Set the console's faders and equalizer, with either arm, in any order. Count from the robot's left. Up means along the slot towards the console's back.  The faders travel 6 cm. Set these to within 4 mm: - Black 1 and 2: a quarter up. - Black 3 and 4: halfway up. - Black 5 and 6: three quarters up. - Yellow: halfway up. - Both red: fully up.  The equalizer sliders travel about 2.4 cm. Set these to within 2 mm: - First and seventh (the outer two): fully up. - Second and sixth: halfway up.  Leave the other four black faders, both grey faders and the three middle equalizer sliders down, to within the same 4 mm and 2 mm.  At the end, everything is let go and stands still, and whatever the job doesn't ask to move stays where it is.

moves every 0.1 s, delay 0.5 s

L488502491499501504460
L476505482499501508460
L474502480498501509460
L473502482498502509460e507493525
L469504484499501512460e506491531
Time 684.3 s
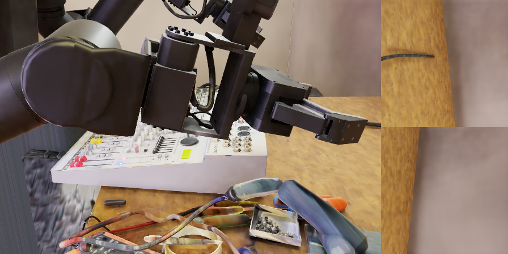C522 R546541364594526523524502403107e410538341 L540541472582556492490501401106e427540484

L465505482499501513460e505493521
L462506479498502514461e502493520
L460508477498502514475
L463510478498502514491
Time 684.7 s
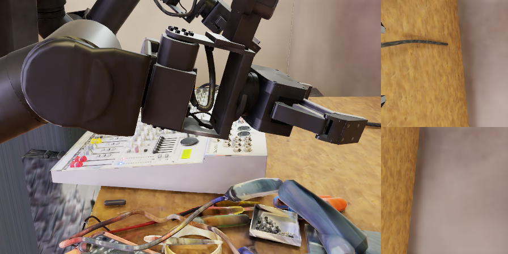C522 R546541364594526523524502403107e410538341 L532543464577563489488497401060e427540483

L469511477498503512500e496486533
L471510479499503510500e497484535
L470509480500503510500
L470509479499503510500
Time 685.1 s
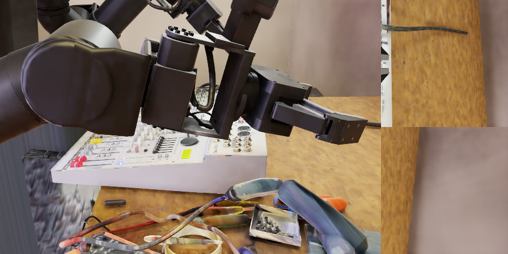C522 R546541364594526523524502403107e410538341 L519545456565574486487493401000e428537492

L471508478499503510500
L472508480499503509500e511480528
L472508480499503509500
L471509478499503510500
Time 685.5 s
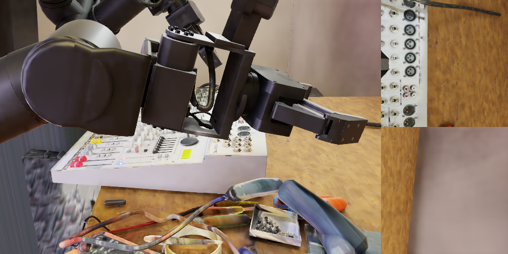C522 R546541364594526523524502403107e410538341 L508548448554582482486488402000e427533502

L473508479499502510500e516487513
L473509481499503509500e516488511
L473510480499503509500
L475510482499502509500
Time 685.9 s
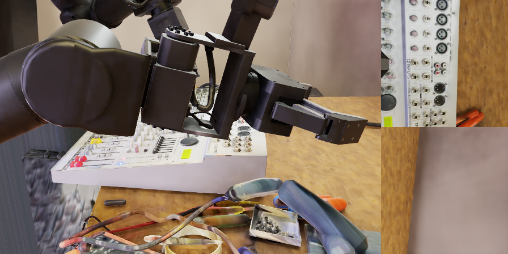C522 R546541364594526523524502403107e410538341 L496552438539589478485483403000e430527511

L484506488499502505500e510495502
L489507491500502504500e511494504
L490508492500501504500
L490509492499501505500
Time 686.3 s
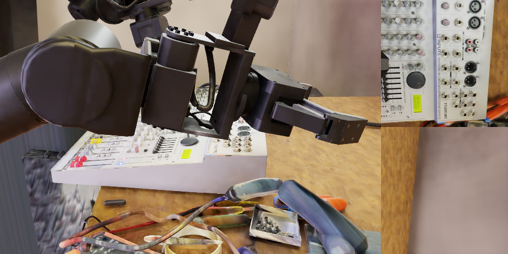C522 R546541364594526523524502403107e410538341 L486555431527593476486479403000e434523514

L492507493499501504500e509495502
L493506494500501503500e512492505
L495505497500501502500
L495505496499501502500
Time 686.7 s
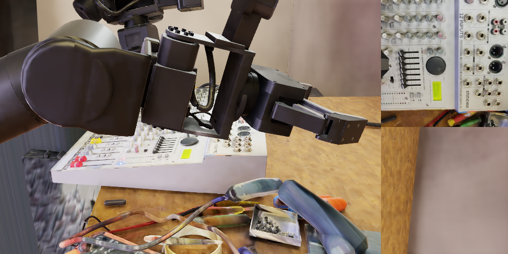C522 R546541364594526523524502403107e410538341 L480558426519595474485476404000e438522515

L495505497500500502500
L494505496500500503500e511493503
L496504496e514490505
L500502500
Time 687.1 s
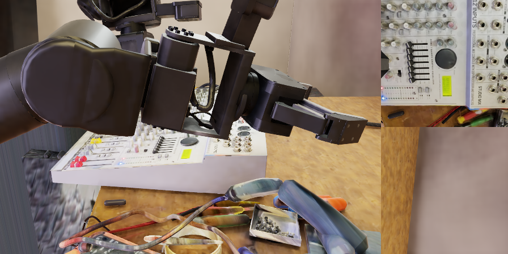C522 R546541364594526523524502403107e410538341 L477561423514595473486475404000e440521515

hold
hold
hold
hold
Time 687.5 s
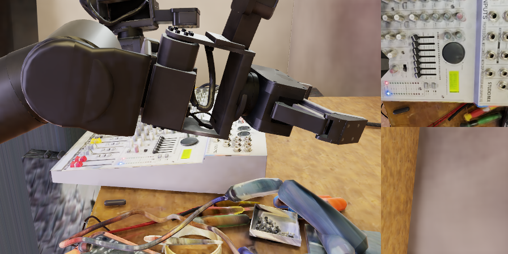C522 R546541364594526523524502403107e410538341 L475563421510595472486473405000e442520515

L509504504
L517509508
L520514510
L517515507e509491504
L511511505e509492504
L507510504
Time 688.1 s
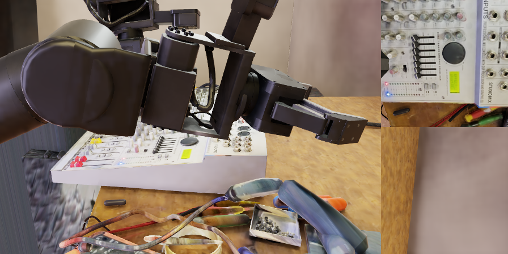C522 R546541364594526523524502403107e410538341 L475563421510595472486473405000e444518516

L505511502
L503511501
L502508500
L501507500
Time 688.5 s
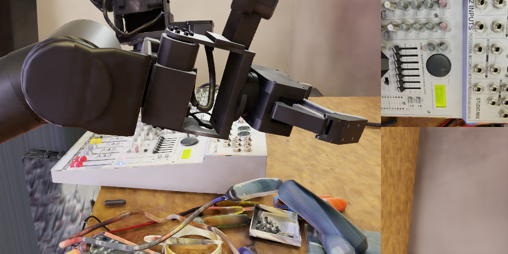C522 R546541364594526523524502403107e410538341 L481569424510595471486473405000e446516518

L501505500
L500505499
L499506498e504498500
L498506499e504497501
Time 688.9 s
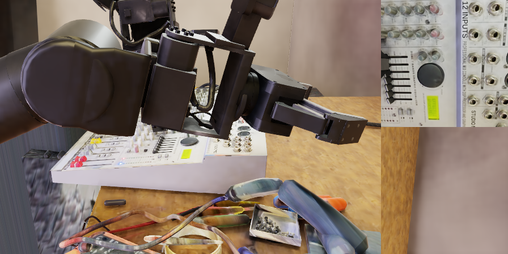C522 R546541364594526523524502403107e410538341 L484573425511595472486474404000e447515518

L500504501
L501503501
L501502501
L500502501
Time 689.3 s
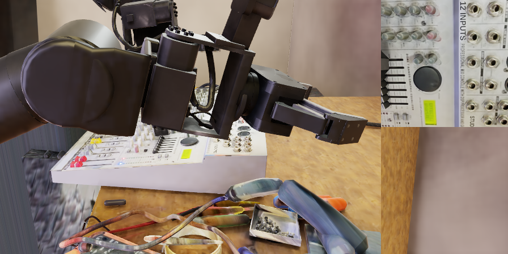C522 R546541364594526523524502403107e410538341 L484575425510595472486473405000e447515518

L499502501
L499502501
L500502501
L500502501
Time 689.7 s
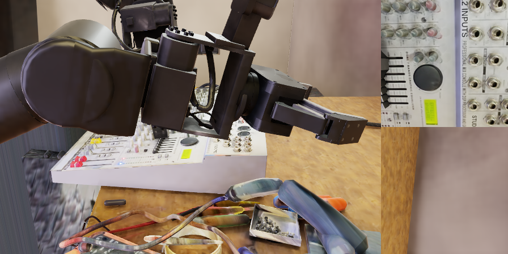C522 R546541364594526523524502403107e410538341 L484575425510595471486473405000e448515518

L499502501
L500503501
L501503501
L505503500
L508502500
L509502500
L509502500
L509502500
L509502500
L506502500
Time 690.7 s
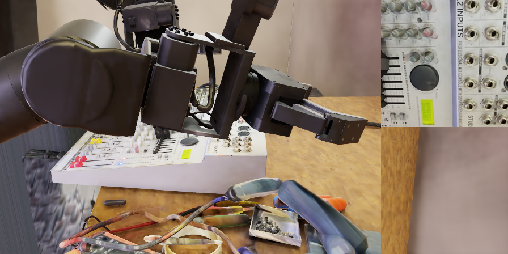C522 R546541364594526523524502403107e410538341 L486575424511595471486473405000e449515517

L503503501
L502499501
L501495501
L488497498e498498503
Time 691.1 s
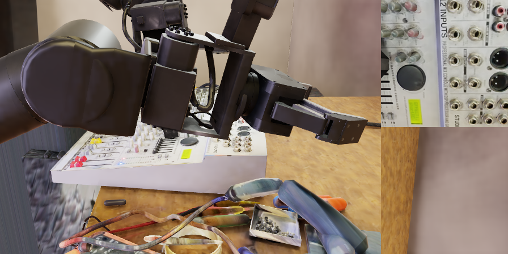C522 R546541364594526523524502403107e410538341 L489575424511595471486473405000e451515516

L474501494e492501503
L478505496
L490505498
L499503500
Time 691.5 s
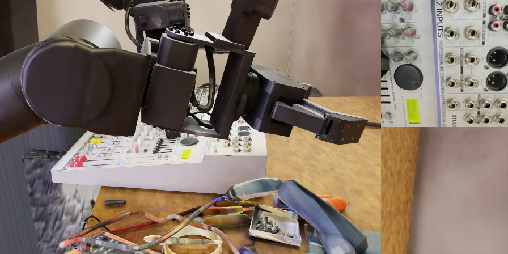C522 R546541364594526523524502403107e410538341 L490575424510595472486473405000e452515516

L499503500
L499503499
L499504499
L500504500
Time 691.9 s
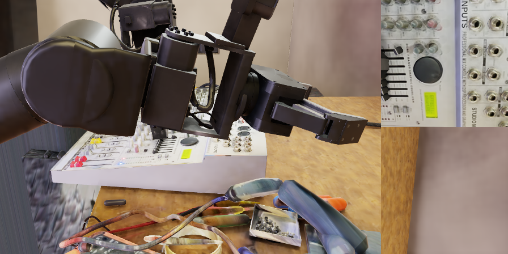C522 R546541364594526523524502403107e410538341 L484575422510595472486473405000e450515517

L500503500
L502503499
L503502499
L504502499e507497499
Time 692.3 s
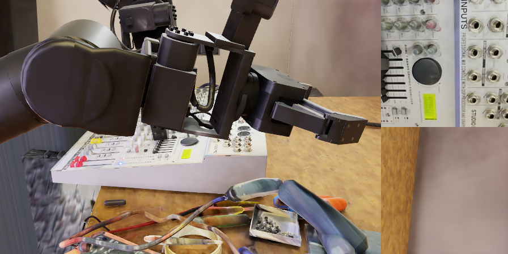C522 R546541364594526523524502403107e410538341 L484575423511595472486474405000e450515517

L504502499e507496499
L502503500
L500503500
L498499500
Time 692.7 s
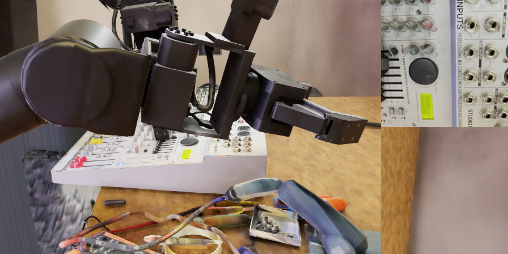C522 R546541364594526523524502403107e410538341 L485575422511595472486473405000e451515516

L497496500
L493496491
L491497481
L487500475
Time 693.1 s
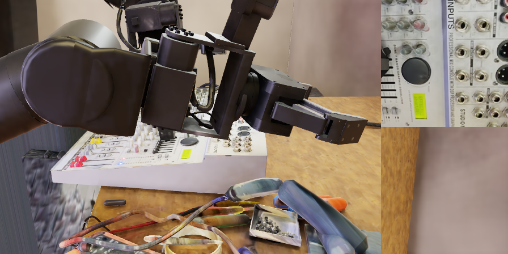C522 R546541364594526523524502403107e410538341 L487575422511595472486473405000e453514516

L487502475
L491504485
L496505495e506498498
L500504500e506495501
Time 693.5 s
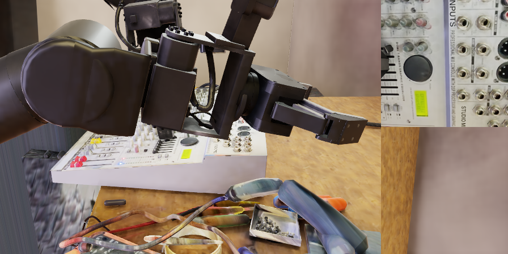C522 R546541364594526523524502403107e410538341 L486574420511596473487474404000e453515515

L501502501
L500503500
L500504500
L500503500
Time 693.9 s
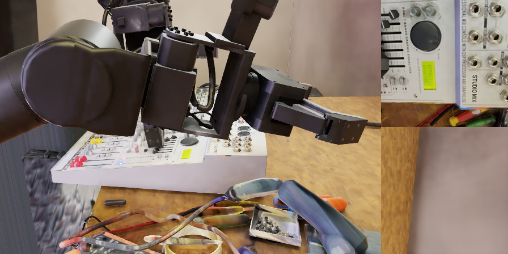C522 R546541364594526523524502403107e410538341 L482575413510595472486473405000e455519510

L500503500
L504502500e508495499
L508502500e511494499
L507502500
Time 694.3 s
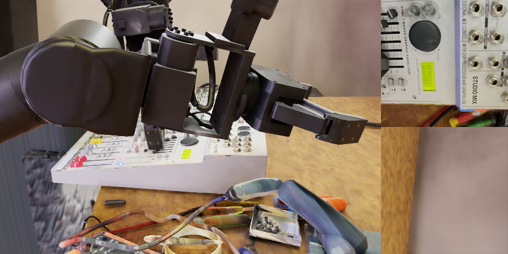C522 R546541364594526523524502403107e410538341 L483575413511595472486473405000e456518510

L503503500
L499499501
L497495501
L491497497
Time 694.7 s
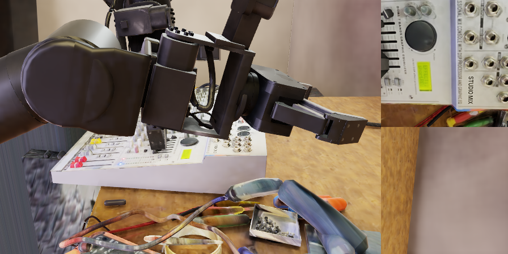C522 R546541364594526523524502403107e410538341 L484575412511595471486473405000e457517510

L487500492
L488504493
L494505496e504498499
L499505499e506495500
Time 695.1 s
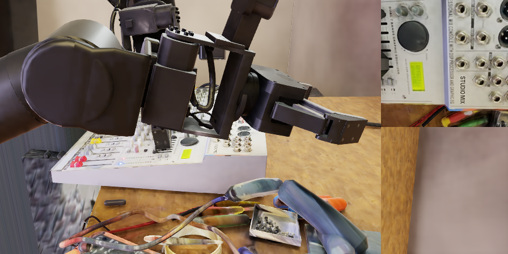C522 R546541364594526523524502403107e410538341 L486575412510595472486473405000e459516509

L501504500
L501503501
L501503501
L504503500
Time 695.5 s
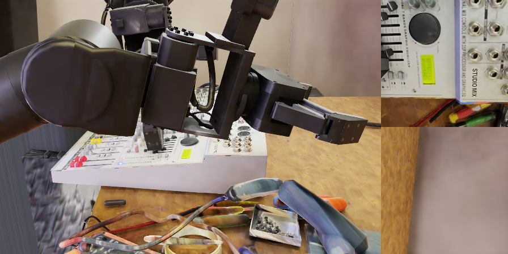C522 R546541364594526523524502403107e410538341 L482575410510595472486473405000e458517509

L507502500
L509502500
L509502500
L509502500e509494498
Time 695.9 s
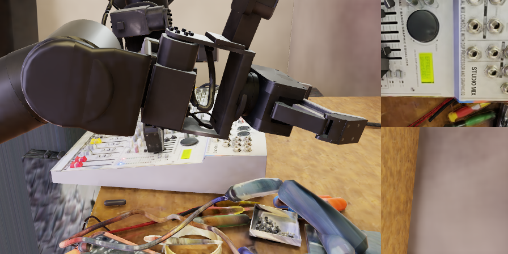C522 R546541364594526523524502403107e410538341 L483575410511595471486473405000e460516509

L509502500e510494498
L506502500
L503503501
L502499501
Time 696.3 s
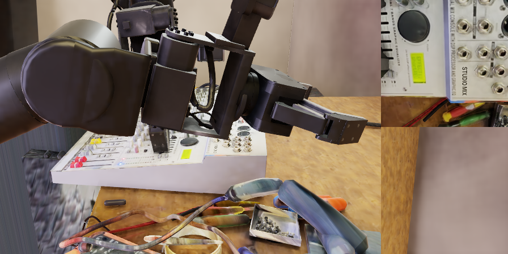C522 R546541364594526523524502403107e410538341 L486575410511595471486473405000e462515508

L501495501
L487487508
L473479513
L473485512
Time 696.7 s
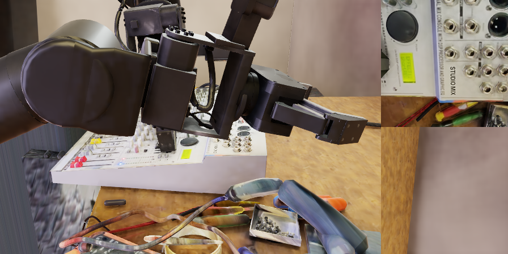C522 R546541364594526523524502403107e410538341 L488575409510595471486473405000e464514508

L482494508
L488499507e497494509
L489499506e499493507
L491498505
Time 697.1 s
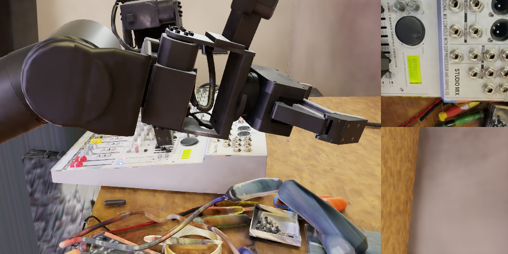C522 R546541364594526523524502403107e410538341 L485571411510596472486474404000e463513509

L492499504
L493500503
L492500503
L492499504
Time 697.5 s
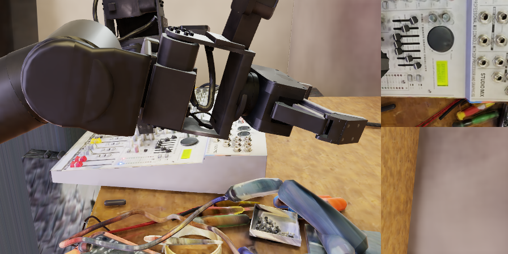C522 R546541364594526523524502403107e410538341 L478569415510595472487473405000e459511514

L494500502
L497500500e504496501
Le504496500
hold
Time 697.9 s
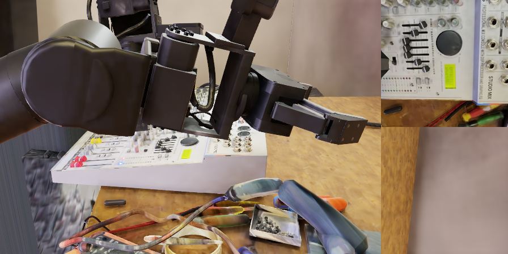C522 R546541364594526523524502403107e410538341 L475568417511595472486474405000e458510516

hold
hold
L484502498504501505514
L469505496508501510511
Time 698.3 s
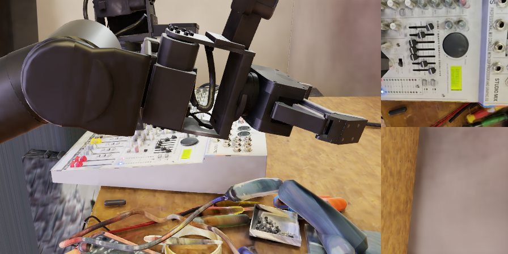C522 R546541364594526523524502403107e410538341 L474568417510595472487474404000e458509517

L470505494506501509508
L471505493506501509500
L467507493508501511500e513509478
L471506493506501509500e516504481
L474507495508501508500
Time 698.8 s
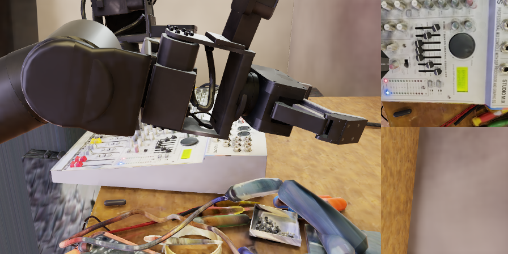C522 R546541364594526523524502403107e410538341 L470569417506597476487477403005e459510515

L469509494509501510500
L472508493506501509500
L474512495507501509500e516501477
L473517494510501510500e517501471
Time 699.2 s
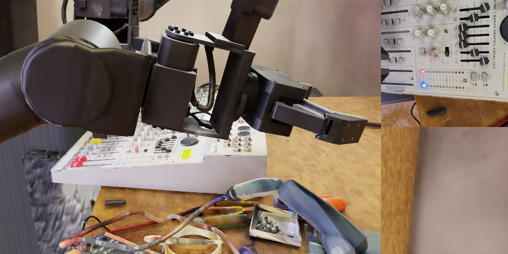C522 R546541364594526523524502403107e410538341 L457571414491598485489484402009e462515507

L480514495508501507500
L493511499503501503500
L502511501e513490495
L511507500e520483494
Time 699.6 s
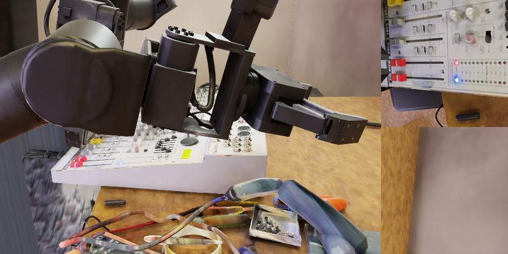C522 R546541364594526523524502403107e410538341 L446574411477597495490493401009e466518499

L522502499
L524499498
L524497497
L525497496e521477493
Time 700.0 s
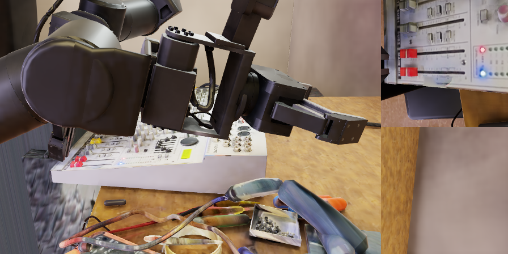C522 R546541364594526523524502403107e410538341 L439579409469595503489499401009e471519492

L526497496e523473492
L528498499
L526499499
L518499497e511486495
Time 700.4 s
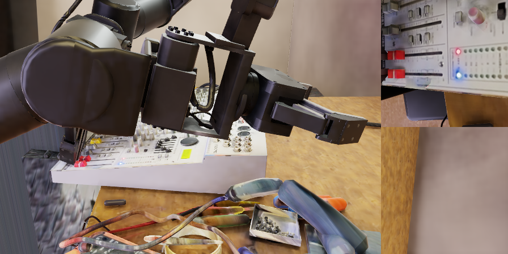C522 R546541364594526523524502403107e410538341 L445580409468595504488500401009e477513491

L511499497e510486494
L506500501
L504501501
L499495501
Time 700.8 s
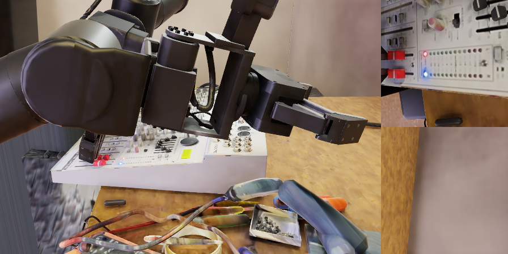C522 R546541364594526523524502403107e410538341 L454579408468595503488500401009e483506489

L494489502
L487491513500500497490
L483496524500500495490e499489518
L481499526500500496500e501487516
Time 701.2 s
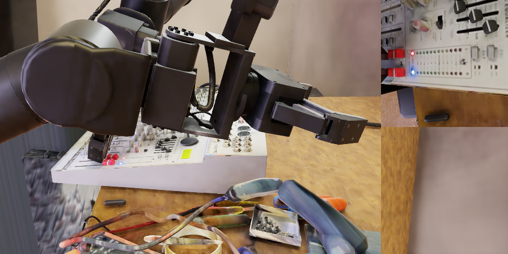C522 R546541364594526523524502403107e410538341 L457578408469595503489499401009e485502488

L484501528500500496500
L485503532500500495500
L485503528500500496500
L485505528500500497500e496491516
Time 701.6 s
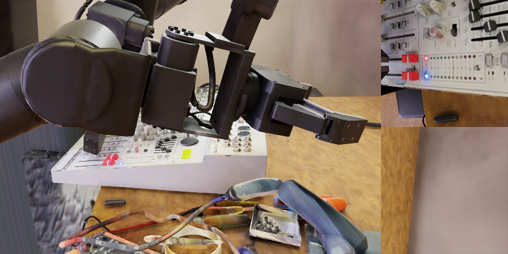C522 R546541364594526523524502403107e410538341 L454575410472596503489499401002e485501491

L486509531500500496500e494490518
L489508529501500496500
L494509515
L501510504
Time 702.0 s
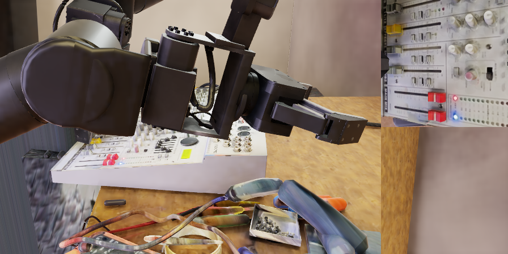C522 R546541364594526523524502403107e410538341 L447576421479598502489500401000e483498499

L509507500
L512502499
L518499497e508488497
L519498497e508487497
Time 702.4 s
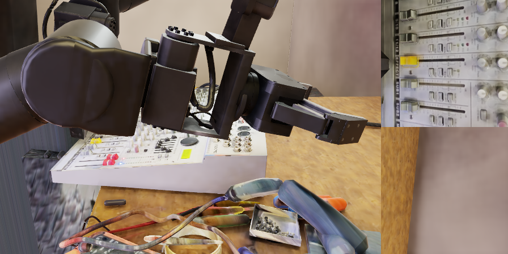C522 R546541364594526523524502403107e410538341 L442579431484599502489500401000e480496505

L519498498
L518498497
L514498498
L510499498
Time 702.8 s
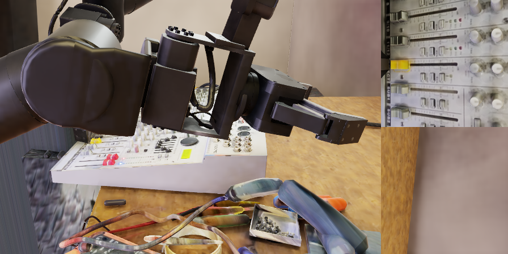C522 R546541364594526523524502403107e410538341 L445581432483598502489500401000e480495505

L505500499
L504500500
L499494500
L494489501
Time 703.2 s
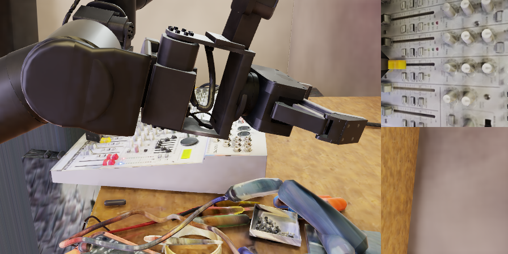C522 R546541364594526523524502403107e410538341 L451580431483599502489500401000e482491505

L490477514499500495500
L489468528499500491500
L489475529499500494500
L493487522500500497500
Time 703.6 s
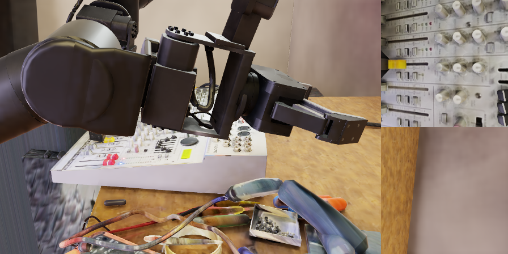C522 R546541364594526523524502403107e410538341 L452579431483599502489500401000e482490505

L497494517500500497500
L497495513
L498496511501500498500e495491508
L500496508e497492505
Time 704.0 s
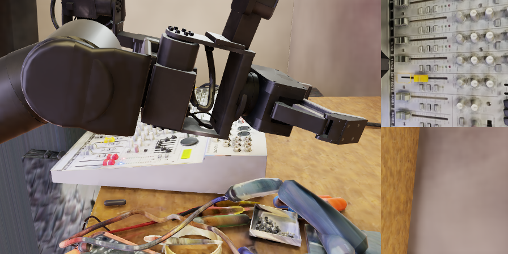C522 R546541364594526523524502403107e410538341 L448570437492600500489500401000e479487512

L498497508
L499497508500500498500
L499497508
L498498508
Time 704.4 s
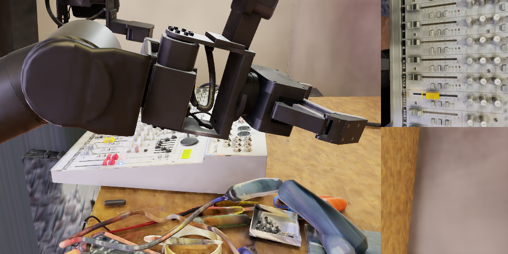C522 R546541364594526523524502403107e410538341 L447567443495600500489500401000e473483519

L500499504
hold
hold
hold
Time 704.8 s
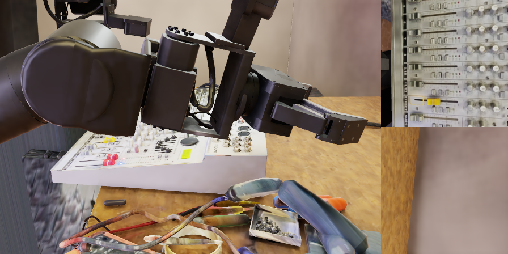C522 R546541364594526523524502403107e410538341 L446566446498600500489500401000e471481521

L499504514500500499517
L497508529500500499517
L496508527501499501513
L501511526e458492525
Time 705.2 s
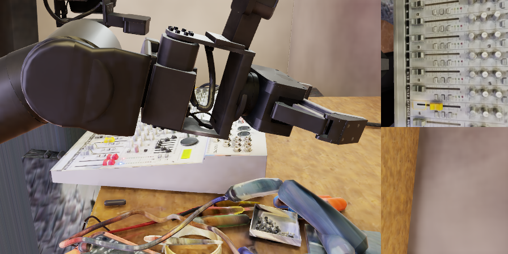C522 R546541364594526523524502403107e410538341 L446565448498600501489500401000e469479524

L504515529e444496527
L504513525
L506519519
L507527517
L505522514e486509503
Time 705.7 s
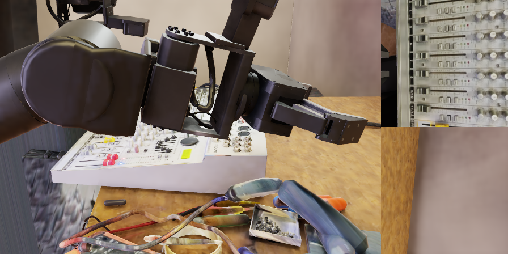C522 R546541364594526523524502403107e410538341 L444568456498600500488500401015e458475531

L502514507e491510502
L504511501
L509507499
L513502499
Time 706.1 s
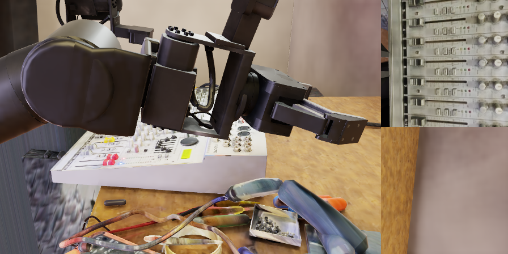C522 R546541364594526523524502403107e410538341 L446575465499600499489499401015e444474537

L517499498
L518498498
L520498498
L520498498
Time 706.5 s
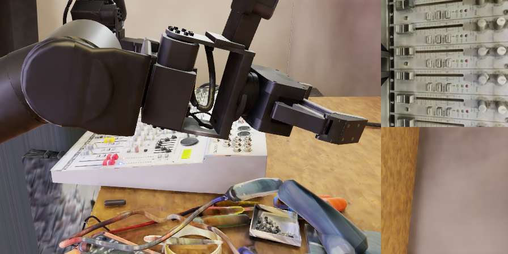C522 R546541364594526523524502403107e410538341 L447581467498600500489500401015e444477537

L520498498e506498498
L519498499e505498498
L514498499
L510499499
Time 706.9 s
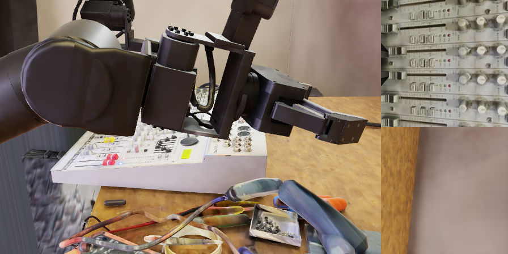C522 R546541364594526523524502403107e410538341 L452581466497600500489500401015e448476536

L506500500
L504500500
L499494501
L495488501
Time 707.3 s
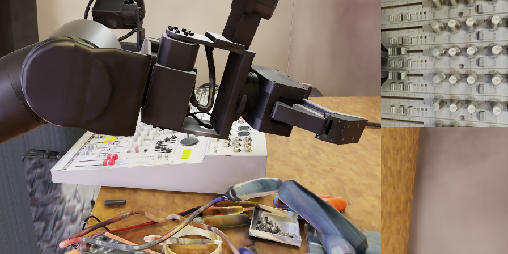C522 R546541364594526523524502403107e410538341 L459580466497600500489500401015e451475535

L485491512
L479496523
L481499522
L486503522
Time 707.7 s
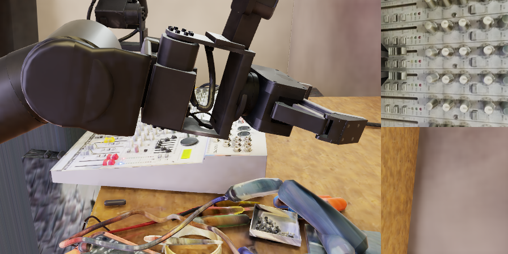C522 R546541364594526523524502403107e410538341 L459579466498600500489500401015e450475535

L486508527
L489508523
L499508510
L506510502
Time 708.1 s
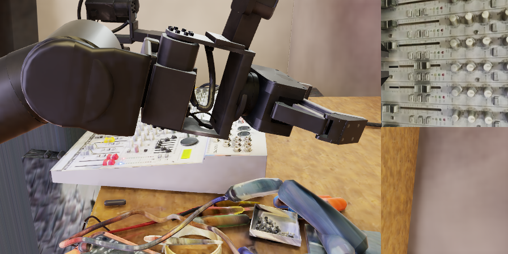C522 R546541364594526523524502403107e410538341 L453577471498600500488500401015e435475539

L508506500
L511502500
L515499499
L516499500
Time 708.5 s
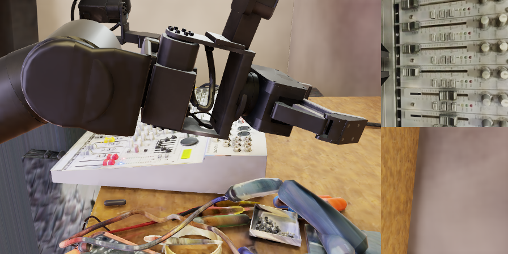C522 R546541364594526523524502403107e410538341 L448579480498600500489500401015e415478540

L517498500
L519498500
L515498500
L510499500e503501500
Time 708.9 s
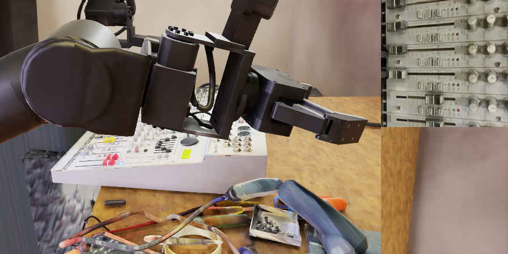C522 R546541364594526523524502403107e410538341 L451581479497600500489500401015e424477540

L505500500e498502500
hold
L496495502
L493489503
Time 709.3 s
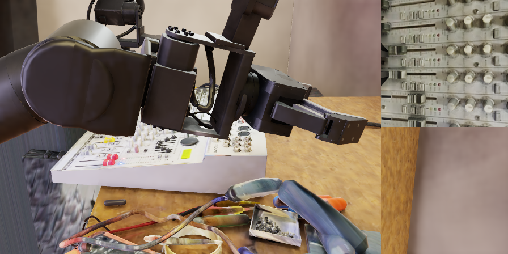C522 R546541364594526523524502403107e410538341 L456580479497600500489500401015e430475540

L488490513
L485494525
L490497519
L496503522
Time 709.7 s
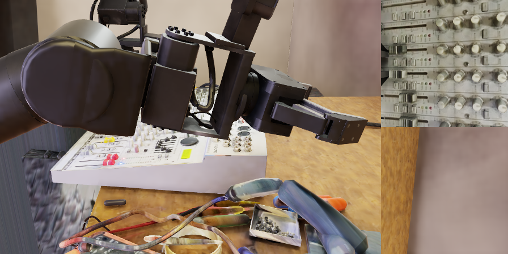C522 R546541364594526523524502403107e410538341 L457580479498600500489500401015e429476540

L494509529
L495507523
L500506508
L504509501
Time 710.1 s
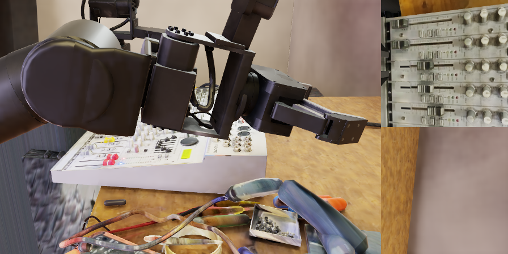C522 R546541364594526523524502403107e410538341 L451577485497600500488500401015e412478539

L507507500
L510502500
L513499499
L513499500
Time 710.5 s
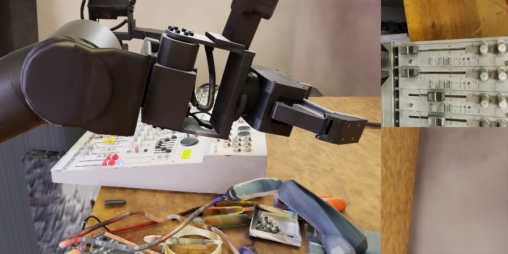C522 R546541364594526523524502403107e410538341 L450579493498600500489500401015e404478538

L511499500
L508499501
L504500501
L503500502
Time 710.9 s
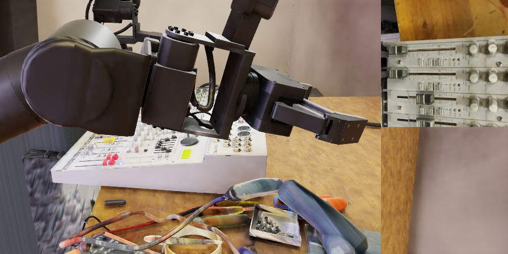C522 R546541364594526523524502403107e410538341 L452581492498600500489500401015e408478539

L498494502
L494489503
L491477492
L490467483
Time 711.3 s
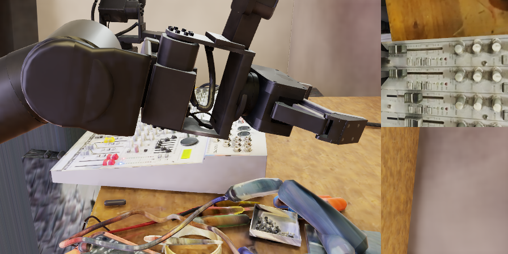C522 R546541364594526523524502403107e410538341 L455581492498600500489499401015e412478539

L490468472
L492473467
L495485479
L497496493
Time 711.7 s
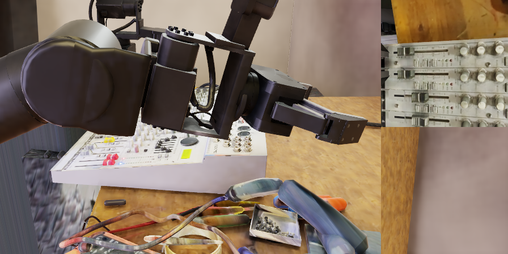C522 R546541364594526523524502403107e410538341 L453577492498600500489500401015e408478539

hold
hold
L501490500500500500540
L502480500500500500540
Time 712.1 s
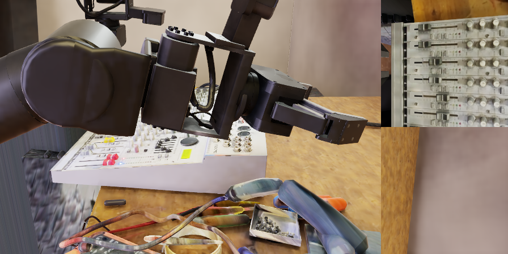C522 R546541364594526523524502403107e410538341 L450566482498600500489500401015e405478538

L505475501500500499540
L506475501500500498540
L506475501500500498540
L506475501501500499535e500491501
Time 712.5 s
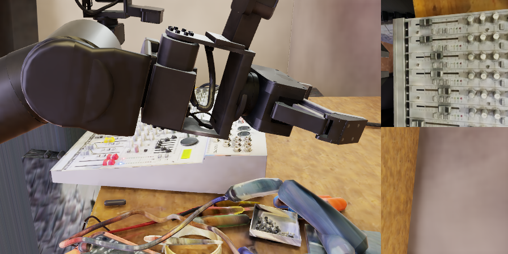C522 R546541364594526523524502403107e410538341 L449564480498600500489500401021e405478538

L505485501501500499520e503491502
L502496501501500499509
hold
hold
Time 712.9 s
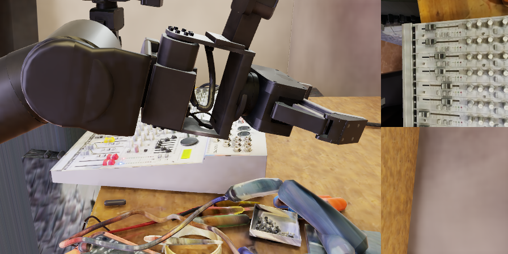C522 R546541364594526523524502403107e410538341 L450554480498600499489499401085e402477537

hold
hold
hold
hold
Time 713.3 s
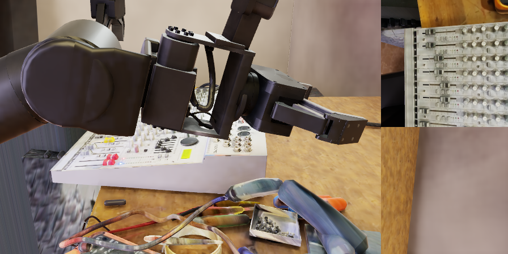C522 R546541364594526523524502403107e410538341 L451550480499600500489500401106e402475538

hold
hold
hold
hold
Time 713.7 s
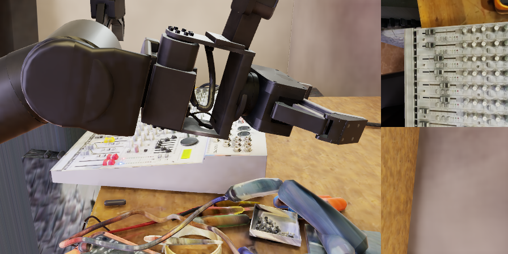C522 R546541364594526523524502403107e410538341 L451550481499600500489500401106e402475538

hold
hold
hold
hold
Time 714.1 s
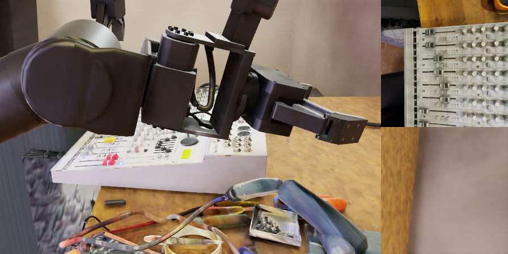C522 R546541364594526523524502403107e410538341 L451550481499600500489500401106e402475538

done
